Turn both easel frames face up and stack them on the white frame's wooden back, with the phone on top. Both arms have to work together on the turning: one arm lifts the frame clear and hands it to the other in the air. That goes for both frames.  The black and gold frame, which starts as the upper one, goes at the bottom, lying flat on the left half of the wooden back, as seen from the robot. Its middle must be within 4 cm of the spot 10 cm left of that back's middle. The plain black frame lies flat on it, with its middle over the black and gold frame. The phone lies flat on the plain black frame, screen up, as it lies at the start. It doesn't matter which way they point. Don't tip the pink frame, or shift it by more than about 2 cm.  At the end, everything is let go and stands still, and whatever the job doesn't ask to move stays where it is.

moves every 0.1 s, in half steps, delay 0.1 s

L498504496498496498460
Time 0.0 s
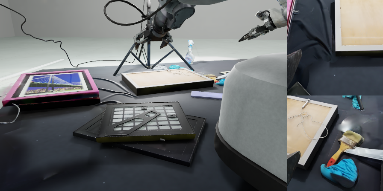C520 R628529527447557563574496567101e710465402 L506532462473557577594500533102e558478318

L497506494497492494460
L493510489493484489460e495504506
L489512487491478485479e493506509
L493514487489478485491
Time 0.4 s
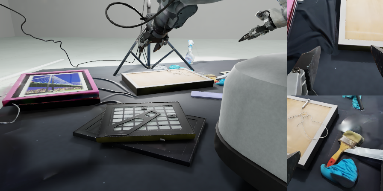C520 R628529527447557563574496567101e710465402 L505535459469564571590495544054e559479320

L491514485490478483500
L489512485490476483500e517516530
L484512482490474483500e461508512
L487514485490476483500
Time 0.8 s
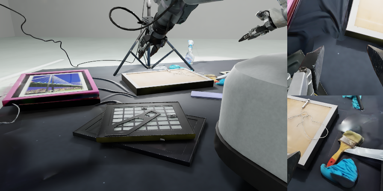C520 R628529527447557563574496567101e710465402 L503540454467574559579487560052e560481325

L488516483487476485500
L488520481486472480500e447510525
L486526479484470476500e454514536
L480528476482464476500
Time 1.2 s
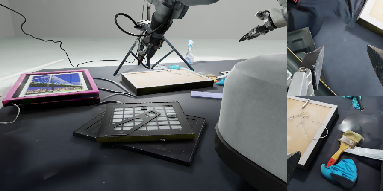C520 R628529527447557563574496567101e710465402 L501544449469584543562484577052e552484330

L481530472480460474500
L483530472481460472500e499524568
L475530471481460472500e489520569
L476528476484464476500
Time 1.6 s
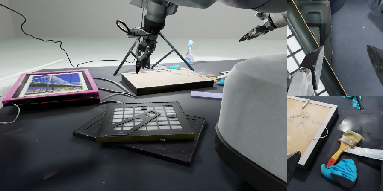C520 R628529527447557563574496567101e710465402 L499550443476594525538486591052e551488341

L480526478486466479500
L488526479486470479500e466504539
L486524480488472481500e332464471
L482528478485478484500
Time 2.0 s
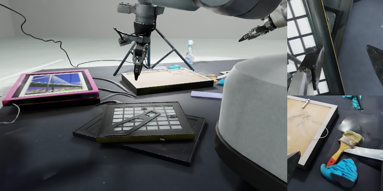C520 R628529527447557563574496567101e710465402 L498556439491599511509490599052e543489350

L477536470483482488500
L497546486489484487500
L490552483491484489500e469490513
L497552490495490491500e469488507
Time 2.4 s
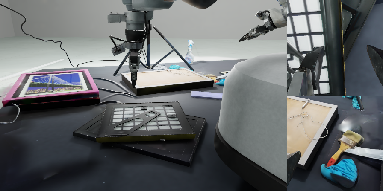C520 R628529527447557563574496567101e710465402 L495564435500600502497498600052e524484348

L491548491496496498500
L498536496
L500524498
L500512500e480490500
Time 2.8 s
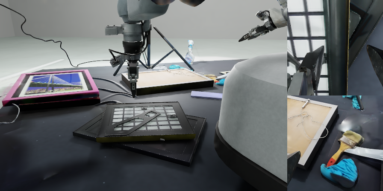C520 R628529527447557563574496567101e710465402 L494571433500600500494500600052e521482348

L500504502e480490498
L494500499
hold
hold
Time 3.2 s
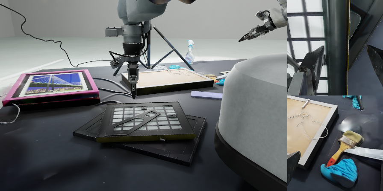C520 R628529527447557563574496567101e710465402 L494572433501600500495500600052e520482348

hold
L500506500
L502512500
L502510498
L504510498e478490498
L504512498e474486497
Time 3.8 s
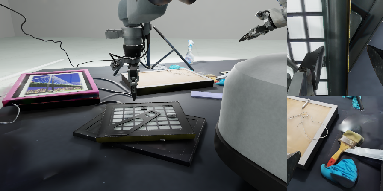C520 R628529527447557563574496567101e710465402 L495574434501600500494500600052e519481348

L498510496
L502510498
L502512498
L502510498e482490500
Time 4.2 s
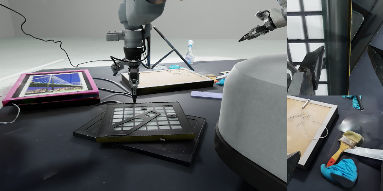C520 R628529527447557563574496567101e710465402 L495576433500600500495500600052e516480348

L504510498e478488500
L498512498
L502510498
L502506498
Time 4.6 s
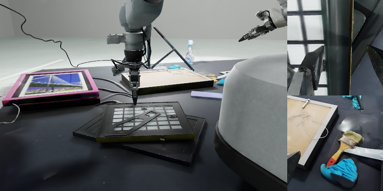C520 R628529527447557563574496567101e710465402 L495578433500600500495500600052e514479348

L500506500
L500506500e482490502
L500506500e478488502
L496504500
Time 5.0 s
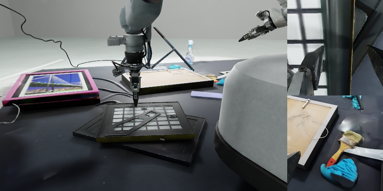C520 R628529527447557563574496567101e710465402 L496579433501600500494500600052e513478348

L500504500
L502504500
L502504500
L500500500
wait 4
L500502500
L500502500500500500460
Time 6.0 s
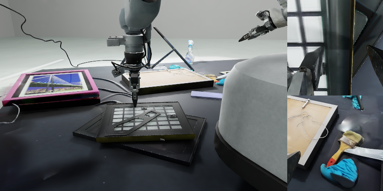C520 R628529527447557563574496567101e710465402 L495579433500600500495500600052e512477348

L500502500500500500460
L502502500500500500460
L502498500500500500477
L502498500500500500477
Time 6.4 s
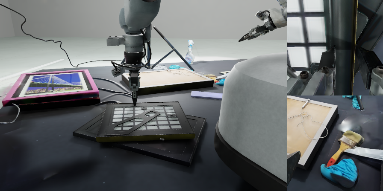C520 R628529527447557563574496567101e710465402 L495579433500600500495500600024e511477348

L502498500500500500477
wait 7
R489498493498500500461 L500492498504500500490
R479496486496498500461 L500486498508500501490
R452490473494496503471 L497468494516500502490
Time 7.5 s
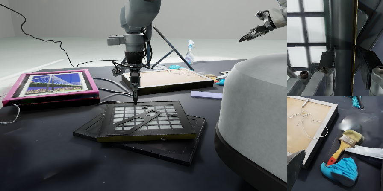C520 R626529525447558561574497567072e709466401 L496578432500600502495498600024e511476343

R435486463492496503490 L497454492524500502490
R409480449489494505500 L500436484534500501490
R394476439487492505500 L502422478540500502490e494430375
R382472432485490505500e486518523 L503416466544500502490
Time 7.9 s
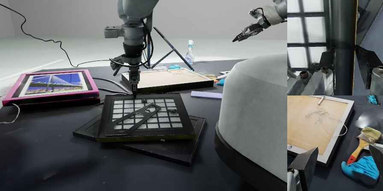C520 R611527515444563554572504569063e706468402 L495566430499597524494476597024e511466325

R378470430485490505500e483520530 L506414456544502502490
R380472430485490505500 L509414447544502502490
R380472430485492507500 L510412445544504502490
R380472432485492507500e513494610 L510408457542510502490
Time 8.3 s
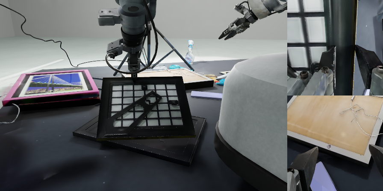C520 R588523501440566544568515571063e702472410 L496548422498583556496444583024e515447302

R383476428486488503500e507490631 L509404473542516502490e549424433
R383476426486488503500 L505400509542526498490e520450466
R381474426485488505500 L499404528541534496490
R381474428485490505500e437520592 L484420557532538497490
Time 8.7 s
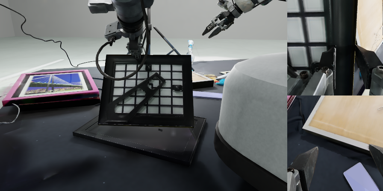C520 R565519486435570531563526573063e697474430 L500527424513561578509421561024e516434294

R380476430486490503500e423524585 L481440572524540496490
R382478430486490503500 L479458586518538498490e366474591
R383480428483490504500 L479476586510536499490e367472605
R384482430483490504500e397524542 L487494571502532500490
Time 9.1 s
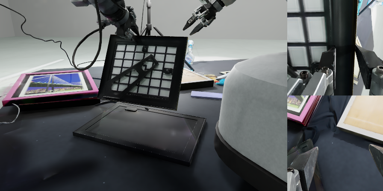C520 R541514471432571519558537573063e680480442 L498518439537551578522414546024e498432307

R388482433486492503500e394520538 L489498567502524500490
R394486437486492503500 L490496559502518500490e444496577
R398494438486492503500 L489494549502516500490e440470576
R414510453490494501500 L489496533502512502490
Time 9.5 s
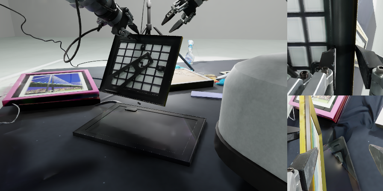C520 R518511458429570507553546571063e661483447 L498518450549551571529414542024e486432322

R426520458492496499500e436490534 L492498523500506500490
R442534472e457482546 L495494512
R455540483500498498500 L495492506
R471542485 L496494504
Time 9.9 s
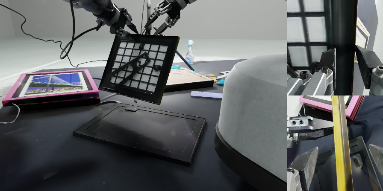C520 R506516451429570503551549571063e649483451 L497519453551551569530414541024e481429328

R479538492e485484531 L495494506e489482511
R484528494e492478543 L495492506e487480513
R492520501 L496496502
R496510500500500500460
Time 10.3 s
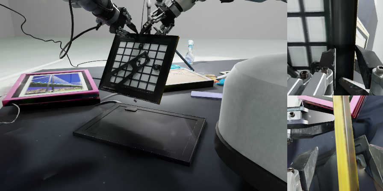C520 R502521449429570502551549570063e646481455 L497518453551551570530414541024e480428329

R500504500500500500460e501492514
R500500500500500500460e501492514
R498500500500498500467
R498498498500498500472
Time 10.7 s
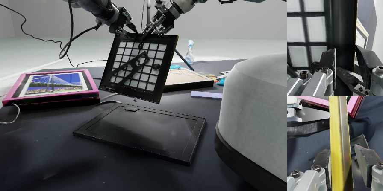C520 R502522450429571503552549570029e646480457 L497518453551551570530414541024e480428329

R498498498500500500472
R498498498500500500472
hold
hold
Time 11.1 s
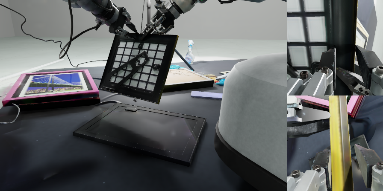C520 R502522450429571503552549570029e646479458 L497518453551551570530414541024e480427329

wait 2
L500500500500500500527
L500500500500500500527
Re499480534 L495494491500500500523
R500498504e500474542 L488492479500502502507
R498496516506500499490 L481494466496500504500
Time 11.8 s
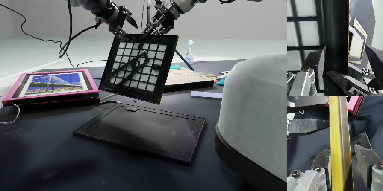C520 R502522449430571502551549571029e645478460 L495516452551550570530413540049e479424329

R496496520 L482500458489498505500e491448491
R490492541509498495490 L488518457481498510500e493446493
R486492563513494491490e467448567 L498534458477498514500
R477488594521488488490e455424588 L515552469470496517507
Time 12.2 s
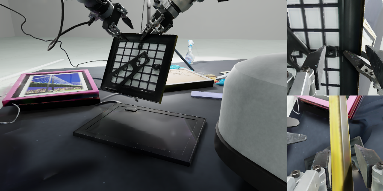C520 R501521455432573504551543574029e642472467 L492519444546560565534420550049e478418328

R474492616526482484490 L526570477464494520507
R473496630528478485490 L540578486464494520505
R473494630529472487490 L545582492464494520500
R479494631531470487490e456380578 L547584493462496520500
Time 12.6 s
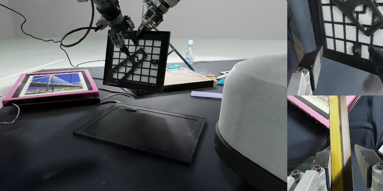C520 R496520473438578505540526588029e634460479 L495533441532580550541440569055e478420329

R483494631531468489490e457372572 L545584494462494520500
R493492632535468491490 L543588496462492522500
R503492633535470493490 L545592494460494522500
R512496626533468495490e480398536 L541596494462494520500
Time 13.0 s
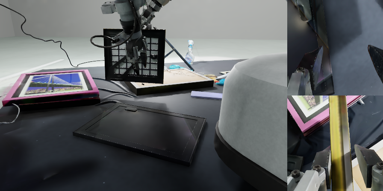C520 R493519496442581507513500599029e625438491 L505554438514597522544474586055e481441341

R514492626532468499490e485404529 L531598495466494521500
R525496631536468500490 L519596490472494517500e546590567
R533502632536470502490 L513588491479496512500e547574553
R542512619534470505490 L501574486485496507500
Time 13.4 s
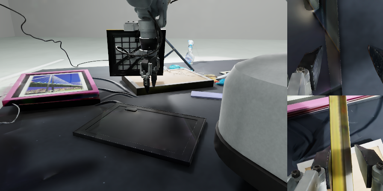C520 R495520513441580509490481598029e623426495 L510570439502600505544494590055e488457354

R549518613533472507490 L497560488492496503500
R550532585531478509490 L493542489496498504500
R546538561531482511490 L497530490
R541544516531490511490e546532503 L497516492
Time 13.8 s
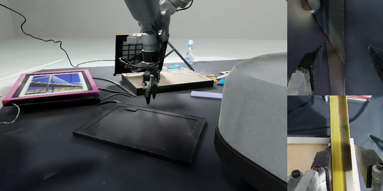C520 R503528530433573516471455585029e628427496 L510580438500600501542499591055e492463358

R535542489531496511490e548538499 L497510490
R524534458529496515490 L497506492
R521534448529498513490 L499504492
R525538452525500511540 L499504492
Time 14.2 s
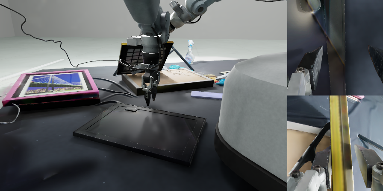C520 R508537525428562531474434570029e635435494 L510580438500600501542499591055e493464359

R524538458521498510540 L499504492
R525544466514500505540 L499504494
R527554469506500503523e512542481 L498502496
R520552476502500502509e510542479
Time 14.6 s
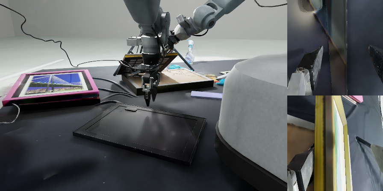C520 R511545514424554536476425562073e636444491 L510581437500600500542500591055e493464358

R521552490
R516552500
R514558501
R518568504
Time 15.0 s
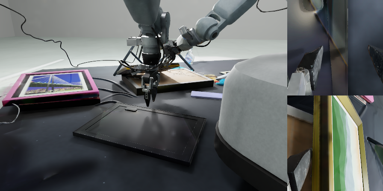C520 R512555510424554536477425562075e636451486 L510581437500600500542500591055e493464358

R520572506
R519560512e495542465
R517548516e499536470
R517530516
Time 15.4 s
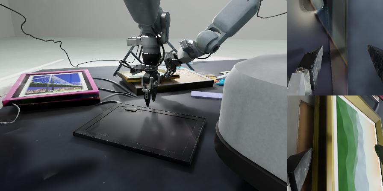C520 R513569507424554537477425562075e633460479 L510581437500600500542500591055e493464358

R515518508
R519506494
R520500482
R523494468
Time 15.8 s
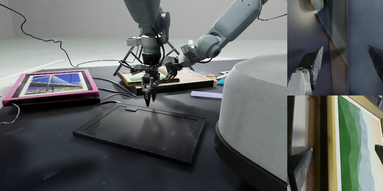C520 R515571505424554538478425562075e633463476 L510581437500600500542500591055e493464358

R526488464e541500508
R521482472e539498508
R516482481
R511486495
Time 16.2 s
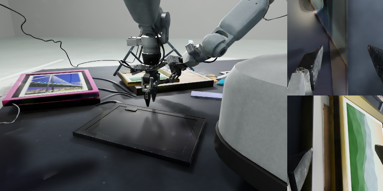C520 R518568497425554537477425562075e639464477 L510581437500600500542500591055e493464358

R507494507
R508498517
R508498517
R508498517
R508498517
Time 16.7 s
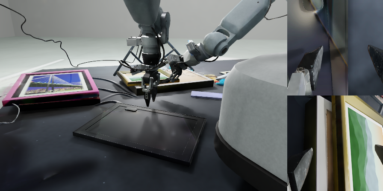C520 R518567496424554537477425562075e640463477 L510581437500600500542500591055e493464358

R507500513
R505502507
R504500504
hold
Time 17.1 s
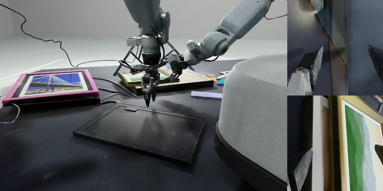C520 R519567497424554537477425562075e640463478 L510581437500600500542500591055e493464358

hold
hold
hold
L498506498500498500490
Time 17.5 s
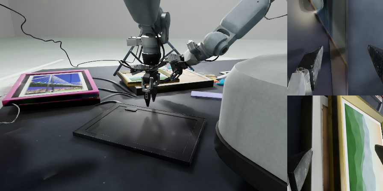C520 R519567498424554537477425562075e640462478 L510581437500600500542500591055e493464358

L496510496500498500490
L494514495500498500492
L492514497
L494514495500496500500
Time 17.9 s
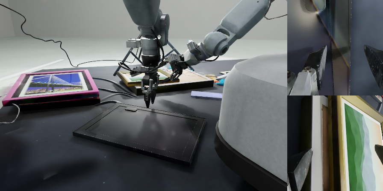C520 R519567498424554537477425562075e640462478 L509583437500600500541500591046e493464358

L494512495
L496510498
L496508502
L498506502
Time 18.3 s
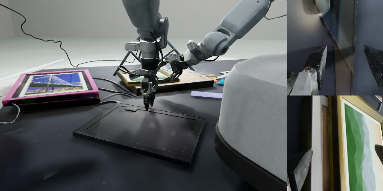C520 R519567498424554537477425562075e640462478 L509585436500600500540500592046e494465358

L500506500
L500504500
L500504500
L500504502
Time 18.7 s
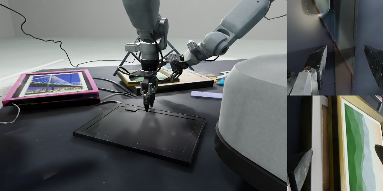C520 R519567498424554537477425562075e640462478 L509586436499600500540500592046e494465359

L500504500
L498504500
L500500500
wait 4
L500502500
L500502500500500500460
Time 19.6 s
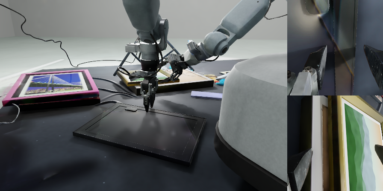C520 R519567498424554537477425562075e640462478 L509586436500600500540500592046e494465359

L500502500500500500460
L502502502502500500465
L500498502500500500475
L500498502500500500475
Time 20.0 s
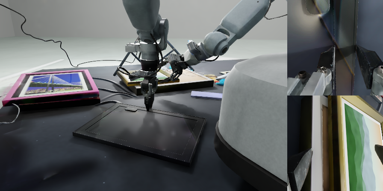C520 R519567498424554537477425562075e640462478 L509586435499600499540501592026e494465358

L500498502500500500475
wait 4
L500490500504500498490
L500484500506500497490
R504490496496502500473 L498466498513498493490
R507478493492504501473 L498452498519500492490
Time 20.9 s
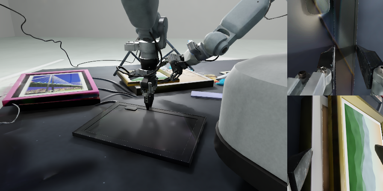C520 R520567497425554537478426563068e642462479 L508583435502600504540496592026e491461353

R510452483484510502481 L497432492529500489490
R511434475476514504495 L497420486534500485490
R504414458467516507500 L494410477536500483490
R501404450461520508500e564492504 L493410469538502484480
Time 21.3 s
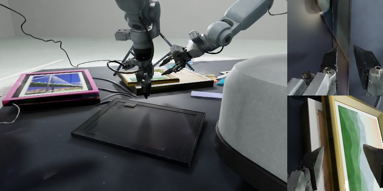C520 R524556494428559536486437576049e650459482 L506568433511596527538471588001e485445338

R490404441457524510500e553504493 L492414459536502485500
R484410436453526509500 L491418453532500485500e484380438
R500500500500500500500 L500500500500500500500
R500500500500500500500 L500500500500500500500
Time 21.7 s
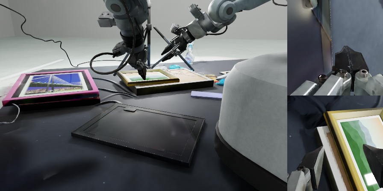C520 R522542486429563531499455589049e657458482 L503556427517589543536454581000e481427326

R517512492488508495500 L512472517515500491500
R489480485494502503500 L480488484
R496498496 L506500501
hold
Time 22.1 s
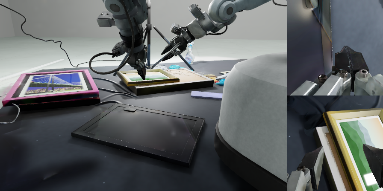C520 R523543486430565531500457590049e657459481 L504554428519587545535451580000e482428326

hold
hold
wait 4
L500498500500500502537
L500498500500500502537
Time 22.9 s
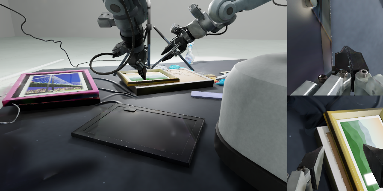C520 R523543485430565531500457590049e657459481 L504554428519587546535451580007e482428326

L502506502496500502530
L500514504492500503511
L503524514483498506500
L502532518477498510500
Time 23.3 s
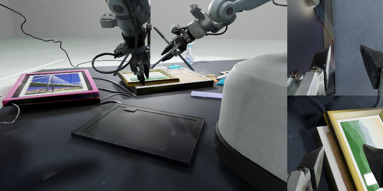C520 R523543485431565531500457590049e657459481 L505558427516591538536458583036e483434329

L509542529471500513500
L507552531464500517500
L509558535466498515500
L503562530468498515500
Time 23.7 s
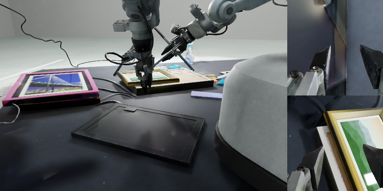C520 R523543485431565531500457590049e657459481 L508568432507599515539483590036e488451340

L500562520475498512500
L498560516481498508500
L491550505487498507500
L494542501494500503500e524528522
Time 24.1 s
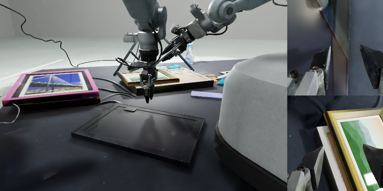C520 R523543485431565531500457590049e657459481 L509579436501600501539498592036e493464353

L494528497e517518508
L498520496
L496508500
hold
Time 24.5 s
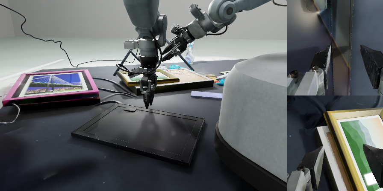C520 R523543485431565531500457590049e657459481 L508584435501600500539500592036e496466355

hold
hold
L494504497
L490506497
L492508497
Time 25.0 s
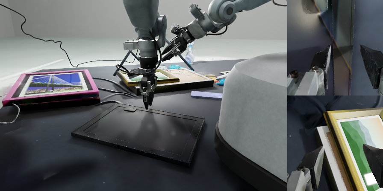C520 R523543485431565531500457590049e657459481 L508584435501600500539500592036e496467355

L496508498
L500506500
L500506500
L500504500
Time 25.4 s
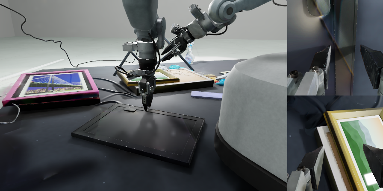C520 R523543485431565531500457590049e657459481 L507585435501600500539500592036e496467356

L498504500
hold
L500502500
L500502500
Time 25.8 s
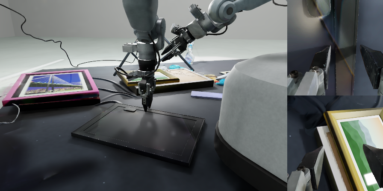C520 R523543485431565531500457590049e657459481 L507586435500600500539500592037e496467356

hold
L500504500
hold
L500500500
hold
hold
L500498500
L500496500
L500494498
L500496498
hold
hold
hold
hold
hold
hold
hold
hold
hold
L500500502
L500502502
hold
hold
hold
hold
hold
L500502500
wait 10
L500502500
hold
hold
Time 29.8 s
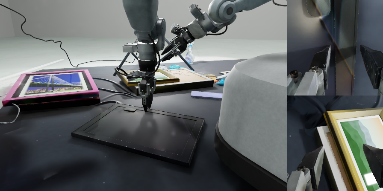C520 R523543485431565531500457590049e657459481 L507586435500600500539500592037e496467356

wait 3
L500502500500500500463
L500502500500500500463
L502502500500500500474
L502500500500500500475
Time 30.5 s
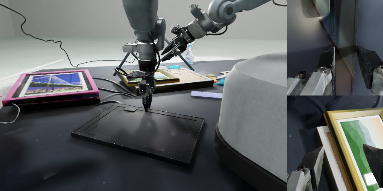C520 R523543485431565531500457590049e657459481 L507586435500600500539500592026e496467355

L502500500500500500475
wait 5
L502498500
L500494500504500498490
L500482498508500497490
L500472498511500495490
L500460498515500493490
L498454498519500492490
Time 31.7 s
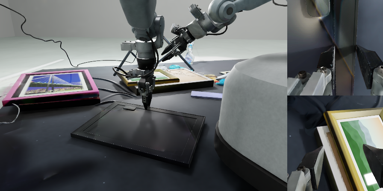C520 R523543485431565531500457590049e657459481 L507583434503600506539494592026e494464351

L498452496519500492490
L499452494519500492490
L501458494515500493490
L501464494513500495490
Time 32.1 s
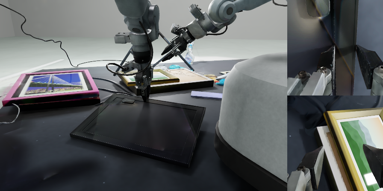C520 R523543485431565531500457590049e657459481 L506574433508598518538480590026e490456341

L502474498508500497490
L498482500506500497490
L502488504
L500494502
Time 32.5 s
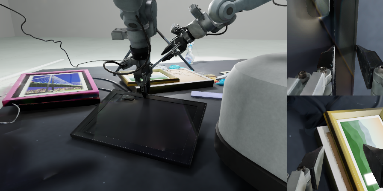C520 R523543485431565531500457590049e657459481 L506571432511597524538474589026e488451337

L502496504
L500496504
L500496504
L502496504
L502496504
L500496502
hold
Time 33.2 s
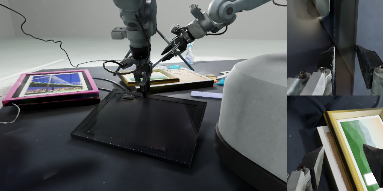C520 R523543485431565531500457590049e657459481 L506570432511596524538474589026e488451336

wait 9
L500498498
L498492498504500500490
L498488498506500499490
L498486496506500497490
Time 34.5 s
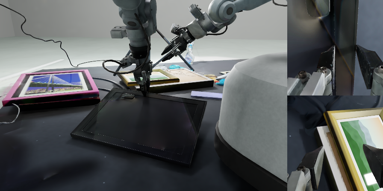C520 R523543485431565531500457590049e657459481 L506569432511596526538472588026e487449335

L498484496506500497490
L499484494506500497490
L499484494506500497490
L499484494508500497490
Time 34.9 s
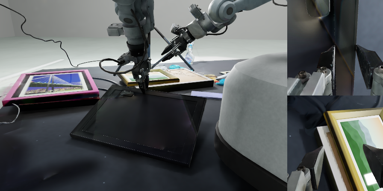C520 R523543485431565531500457590049e657459481 L505565431513594530537467587026e486444332

L501484494508500497490
L501484494506500497490
L499484492506500497490
L499484494506500497490
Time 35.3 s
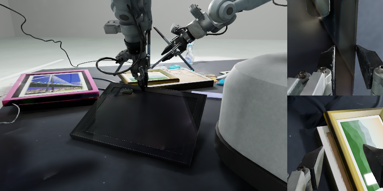C520 R523543485431565531500457590049e657459481 L504562430515593535536462585026e485440329

L499488494506500499490
L500492496
L500494498
hold
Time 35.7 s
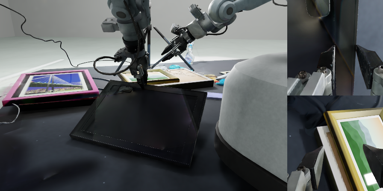C520 R523543485431565531500457590049e657459481 L504560428516591537536459584026e484436327

hold
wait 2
L500498502502500498490
L500496500
L497492494504500498490
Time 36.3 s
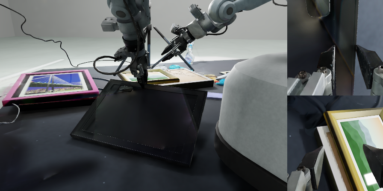C520 R523543485431565531500457590049e657459481 L504560429516591538535458584026e484435327

L497488492506500497490
Re493486511 L497486490506500497490
Re491484513 L497484490508500497490
R500496504 L499484488508502497490
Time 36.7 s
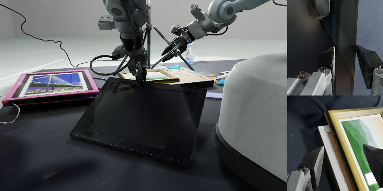C520 R523544485431565531500457590049e657458482 L503557427518589543534454582026e483431325

L497484488508500497490
L497484488506500497490
L497484488506500497490
L497484490508500497490
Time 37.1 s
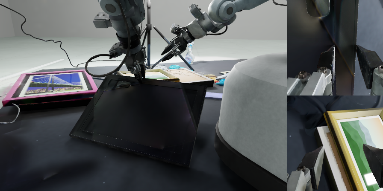C520 R523543486431565531500457590049e656457483 L502553425520585548533448578026e482424324

Re491484513 L497484488508500497490
Re489484513 L497484486506500497490
L497486486507500495490
R498500496 L497486486509502495490
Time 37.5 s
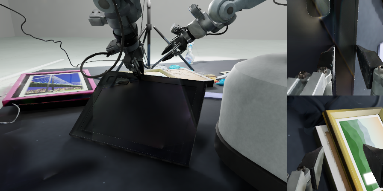C520 R523543486431565531500456590049e655455484 L502550424522582553532443576026e481419323

L496488483508500497490
L492490479506500497490
Re489486511 L492490479506500497490
Re489484511 L492490481506500497490
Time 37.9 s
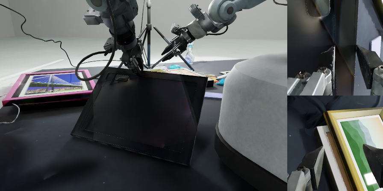C520 R523544485431565531500457590049e655455485 L501546421525577559530436571026e480413323

L492490481506500497490
L492486481506500497490
L492482481506500497490
R498494496494502501500 L492472481506500497490
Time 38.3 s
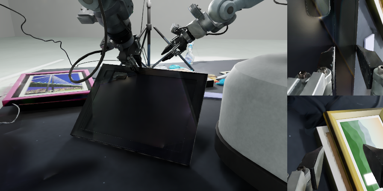C520 R523543486431565531500457590049e654454485 L500542418527573563529432567026e479408324

R495488489492506501500 L492464481508500497490
R492472483484510502500 L493452489511502495490
R489464473478514504500e500494504 L496444496513504493490
R484448462469518507500e502496502 L495436510515506493490
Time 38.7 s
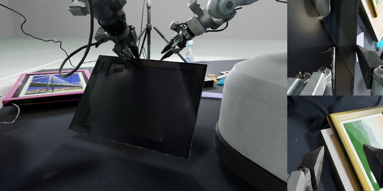C520 R522539482432568528507468594049e654454485 L498532417530567568527426561026e478400326

R478438456463520508500 L496434518515506491490
R475426451459524510500 L494434538515508491490
R479430448457526508500 L491438549515510493490
R478426443457526508500 L487444567517512496490
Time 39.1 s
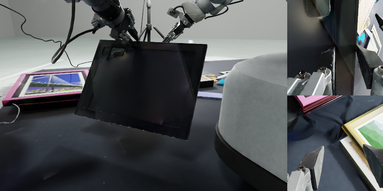C520 R518527472433571519525497597049e655456484 L498519423538558572526418552026e478397326

R474424443457526510500e488508495 L486454575515512493490
R474426443455524510500e484504498 L489468585511510495490
R475426449459524508500 L489476589508510499490
R474436455463524508500 L493482588506510499490
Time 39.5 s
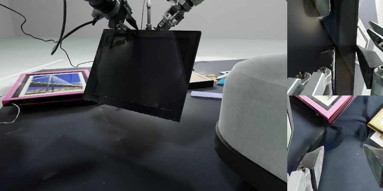C520 R514514462432573510540525588049e653459482 L498514436546552572527415545026e479405325

R475452449465520509500 L494488582504508500490
R476476461471516505500 L493490566504504500490
R473492467478512504500e476516483 L494490556504504500490
R474518479488508501500 L494494536
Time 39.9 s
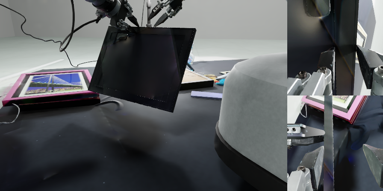C520 R508505452429570502549548573049e649464477 L498513451551551569530414542026e480422326

R475536487494504499500 L493492525
R479542486 L495496512
R483540490 L499496506
R488530495 L500496502
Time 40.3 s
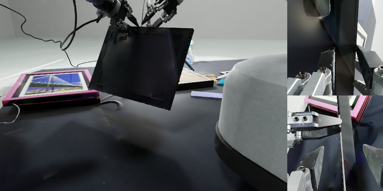C520 R503511450428570502550550571049e645467475 L498513454551551570530414541026e480425327

R494524497 L498496502e491486509
R498514498500502498460 L498496502e491486509
R500508496500500498460 L498496502
R502506498500500498462 L498496502
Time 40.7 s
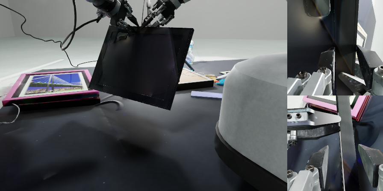C520 R502513450429570502551549570018e644467474 L497512454551551570530414541026e480424328

R500504498500500500481
R499502494498500500486
R499500494498500500486
R498500496500500500486
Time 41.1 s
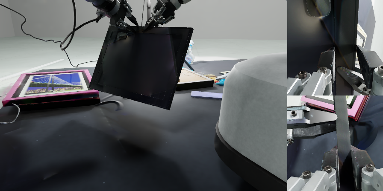C520 R502514450429571502551549570014e644467474 L497512454551551570530414541026e479424328

hold
hold
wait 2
L502498502500502500525
L500498502500502500525
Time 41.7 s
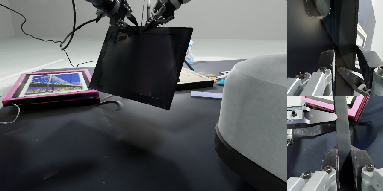C520 R502514450429570503551549570014e643467474 L497512454551551570530414541028e479423328

L495494493500500500521
L488496481498500502506
R497492512502500500490 L481496464496500504500
R496488520504500496490 L479498452491502505500
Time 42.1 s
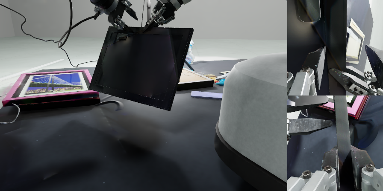C520 R503514449430571502551549571014e642467474 L495509453550550571530413540049e479419327

R487476545511498493490 L480512438483502510500
R479468566515496491490 L483522432477502514500
R468458597521488490490 L495542431470502519500
R463456613525482486490e449408565 L500554436468502523500
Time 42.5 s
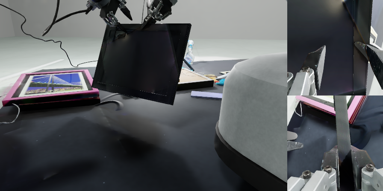C520 R500511456434575503550540577014e638462478 L490510443546561564536421549049e478410325

R459454627529476489490e449388571 L514554445470502519500
R461460629533470487490 L515552455472502515500
R472474624533468487490 L513540467479502512500
R476478622533470491490 L508526479487502509500
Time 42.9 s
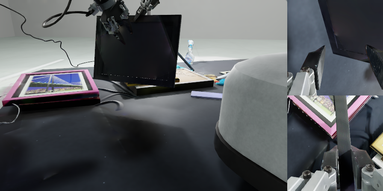C520 R492503479440580505531517594014e628439490 L491521433536579550546439564049e479405324

R488488615533468491490e474368540 L503514488493502505500
R498490616535468491490e477378530 L503508492
R511494616535468495490 L501506494
R515498612534468499490 L499506492
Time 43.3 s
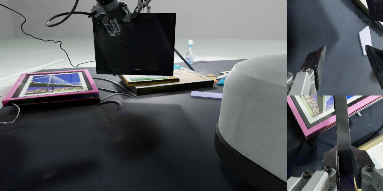C520 R490501497442581507505494600014e624419496 L492522432535581548548441565049e479405324

R529506609534468501490 L499506492
R537510612534468501490e517442512 L499506492
R546522601534472503490e525462511 L499504494
R549530593536472506490 L499504494
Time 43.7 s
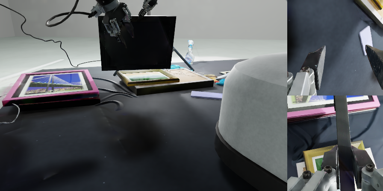C520 R496505515438577511480471594014e627411498 L492522432534581547548441565049e479405324

R550544561531478507490 L498502496
R547552535531484509490
R539554492531490511490e544542504
R534556461531494511490e540552500
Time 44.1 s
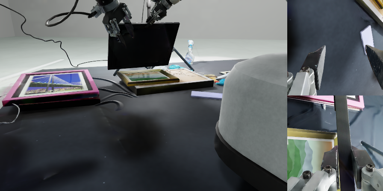C520 R506515524432570520471448580014e633414499 L492523431534581547548442565049e479405324

R524554436531498513490
R521552430533498515490
R525562428537498516490
R527570432539500514490
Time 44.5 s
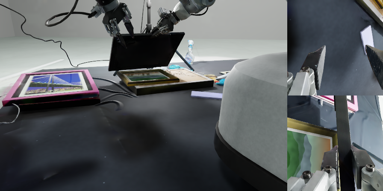C520 R511526511425555536476427564014e636428497 L492523431534581547548442565049e479405324

R522576436539500514490e494612457
R520576444537500516490e493620445
R519574468533504513534
R518570480531504511534
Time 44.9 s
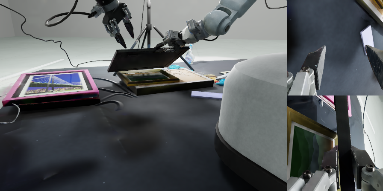C520 R514540499420539546483412545016e635446489 L492523431534581547548442565049e479405324

R515570487523502506528
R519580488514502503509
R512572497508502503500e502568440
R512572501506502501500e506564438
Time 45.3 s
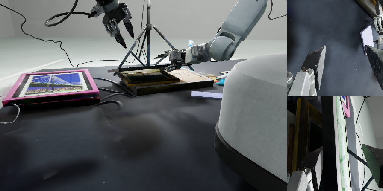C520 R515554493418528550488406533047e630461477 L492523431534581547548442565049e479405324

R511566513
R506558517
R504544519
R508536517
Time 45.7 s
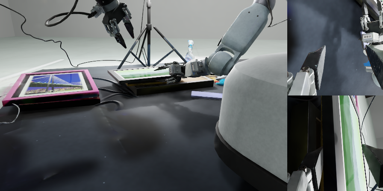C520 R516568492418528551488406533047e629471466 L492523431534581547548442565049e479405324

R512522503e511522473
R515510489e522518482
R522506478
R521500466
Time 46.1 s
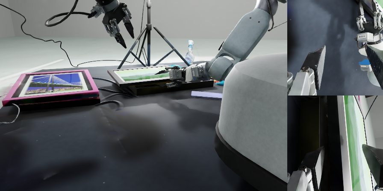C520 R518570490419528551488406531047e631474462 L492523431534581547548442565049e479405324

R521478456496502500500
R523460452492504499500
R526448464484508500540e565488533
R529448473476510500540e571486531
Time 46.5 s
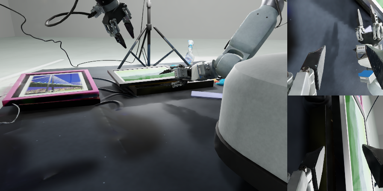C520 R522565482421532552487408537057e639473466 L492523431534581547548442565049e479405324

R550458485464518498537
R562462486458520498518
R577474496454522497507
R586486503452522497500
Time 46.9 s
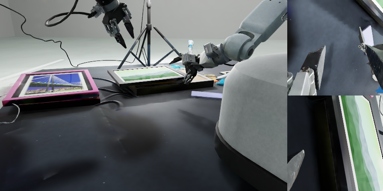C520 R536560479430550551491423564094e655468472 L492523431534581547548442565049e479405324

R594494509452524495500
R595496512452524495500
R595496514452524497500
R597498516452524497500
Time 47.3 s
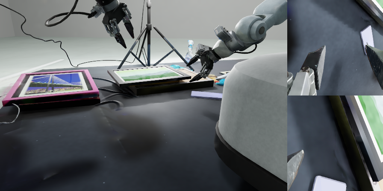C520 R556562479440570539502452588095e674460476 L492523431534581547548442565049e479405324

R595498518454524495500
R595498520454524493500
R585508519460522496500
R576518522466520497500
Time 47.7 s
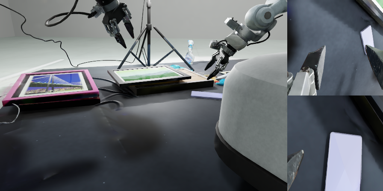C520 R575563481448583521516485598095e688451476 L492523431534581547548442565049e479405324

R562538518474514495500
R552552521482512496500
R533556515490508497500
R523558512496504496500
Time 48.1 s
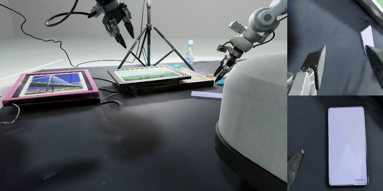C520 R583570482450586512523499597095e692448475 L492523431534581547548442565049e479405324

R511544507e491526485
R513534507e497520486
R511518507
R507508509
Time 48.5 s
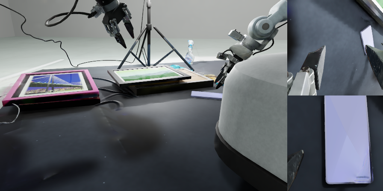C520 R584577482451587511523501597095e690452474 L492523431534581547548442565049e479405324

R507504509
R507504509
R507502509
R507502509
R505502507
R506502505
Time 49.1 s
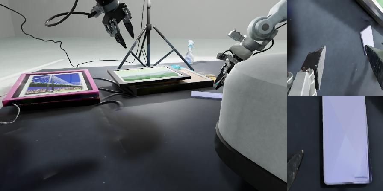C520 R585577483452587512524500597095e690452474 L492523431534581547548442565049e479405324

hold
hold
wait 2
R498504502
R494508501
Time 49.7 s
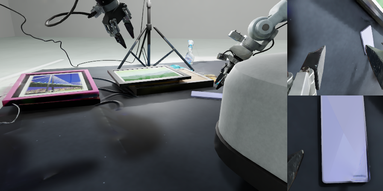C520 R585578483452587512524500597095e690453473 L492523431534581547548442565049e479405324

R488516503
R482522502500502500500
R480530504
R477536506500504500500
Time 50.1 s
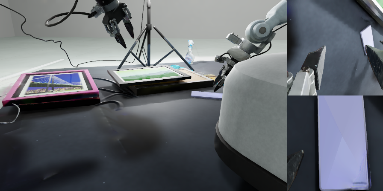C520 R582582484452587513525499597095e686456473 L492523431534581547548442565049e479405324

R479534506
R483530504
R487520505
R492514501
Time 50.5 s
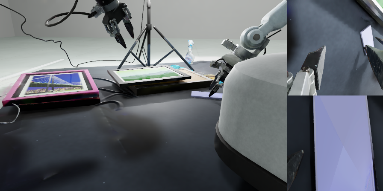C520 R579587486452587514526499596095e682460473 L492523431534581547548442565049e479405324

R496506498500500500460
R498502496498500500460
R496500496498500500460
R496500498500500500460
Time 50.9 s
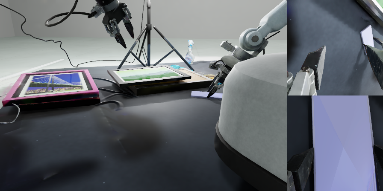C520 R578588486453587514527499596071e681460472 L492523431534581547548442565049e479405324

R498500498500500502460
R498500496500500502460
hold
hold
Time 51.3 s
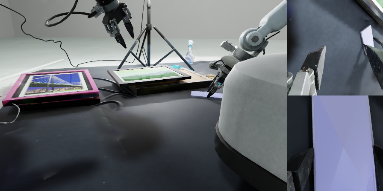C520 R578588485452587514527499596071e681460472 L492523431534581547548442565049e479405324

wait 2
R504494496
R509490495
R511472495
R511454493
R509426495
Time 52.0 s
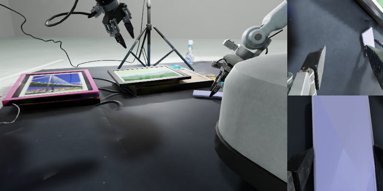C520 R582585484453587513527500596071e685457473 L492523431534581547548442565049e479405324

R502404498
R483390504
R471388507
R446402521
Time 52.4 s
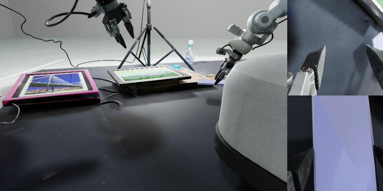C520 R583567483453587513527500596071e691450475 L492523431534581547548442565049e479405324

R430422533
R403450549
R388472559
R378490570502502502490
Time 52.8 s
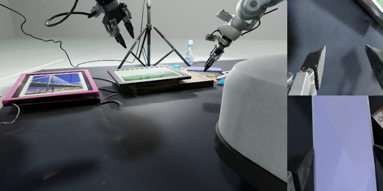C520 R566557490452587513526500597071e683450479 L492523431534581547548442565049e479405324

R380500576
R376500578
R377502580502504500490e370496531
R381504581e367486527
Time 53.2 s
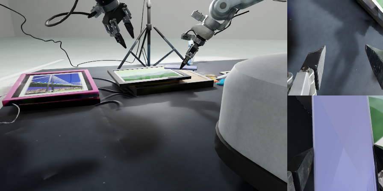C520 R544558500452587512527501596071e663455483 L492523431534581547548442565049e479405324

R387506581
R409512569
R426518561504504498490
R451526547
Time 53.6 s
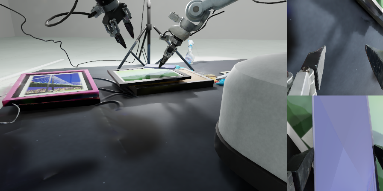C520 R520560512452587513527500596071e637453485 L492523431534581547548442565049e479405324

R468528537e433492489
R487528525e456492494
R498522520
R501516512
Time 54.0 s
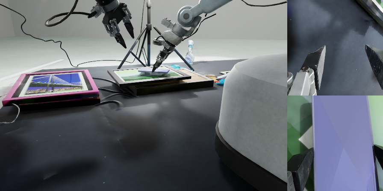C520 R516566516453587514528500596071e627453482 L492523431534581547548442565049e479405324

R497510506
R498504502
hold
R498498502
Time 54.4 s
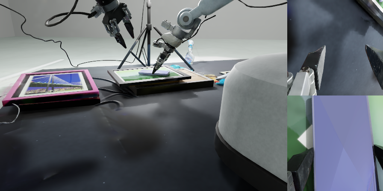C520 R516568517453587515529499596071e625454482 L492523431534581547548442565049e479405324

R498498502
R498498502
hold
R498498502500500500521
R498498502500502500521
R502490500500500500518
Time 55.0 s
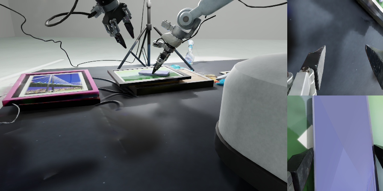C520 R516568517453587515529499596085e626454482 L492523431534581547548442565049e479405324

R508484499500500500506
R521468494
R531454489
R544440480e574462540
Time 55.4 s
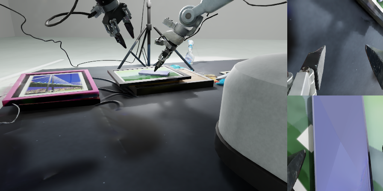C520 R520564517453587515529499596090e631452484 L492523431534581547548442565049e479405324

R553430473e582454540
R555438473
R551448469
R537464474
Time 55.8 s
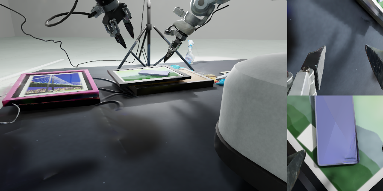C520 R531552514453587516529499596090e646445491 L492523431534581547548442565049e479405324

R524472482e524464519
R509484491e507470515
R504494500
hold
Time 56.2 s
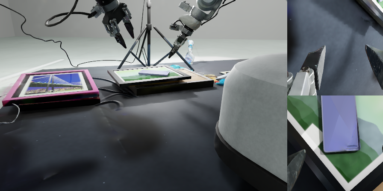C520 R535547511452587515529500596090e652440493 L492523431534581547548442565049e479405324

hold
hold
hold
hold
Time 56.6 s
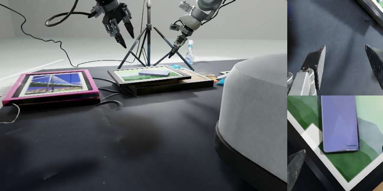C520 R535548511452587515529499596090e652440493 L492523431534581547548442565049e479405324

hold
hold
hold
hold
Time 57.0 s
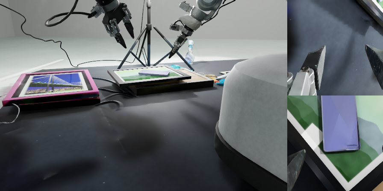C520 R535548511453587515529499596090e652440493 L492523431534581547548442565049e479405324

hold
hold
hold
hold
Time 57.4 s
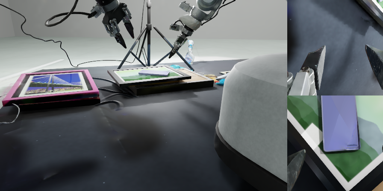C520 R535548511453587515529499596090e652440493 L492523431534581547548442565049e479405324

done
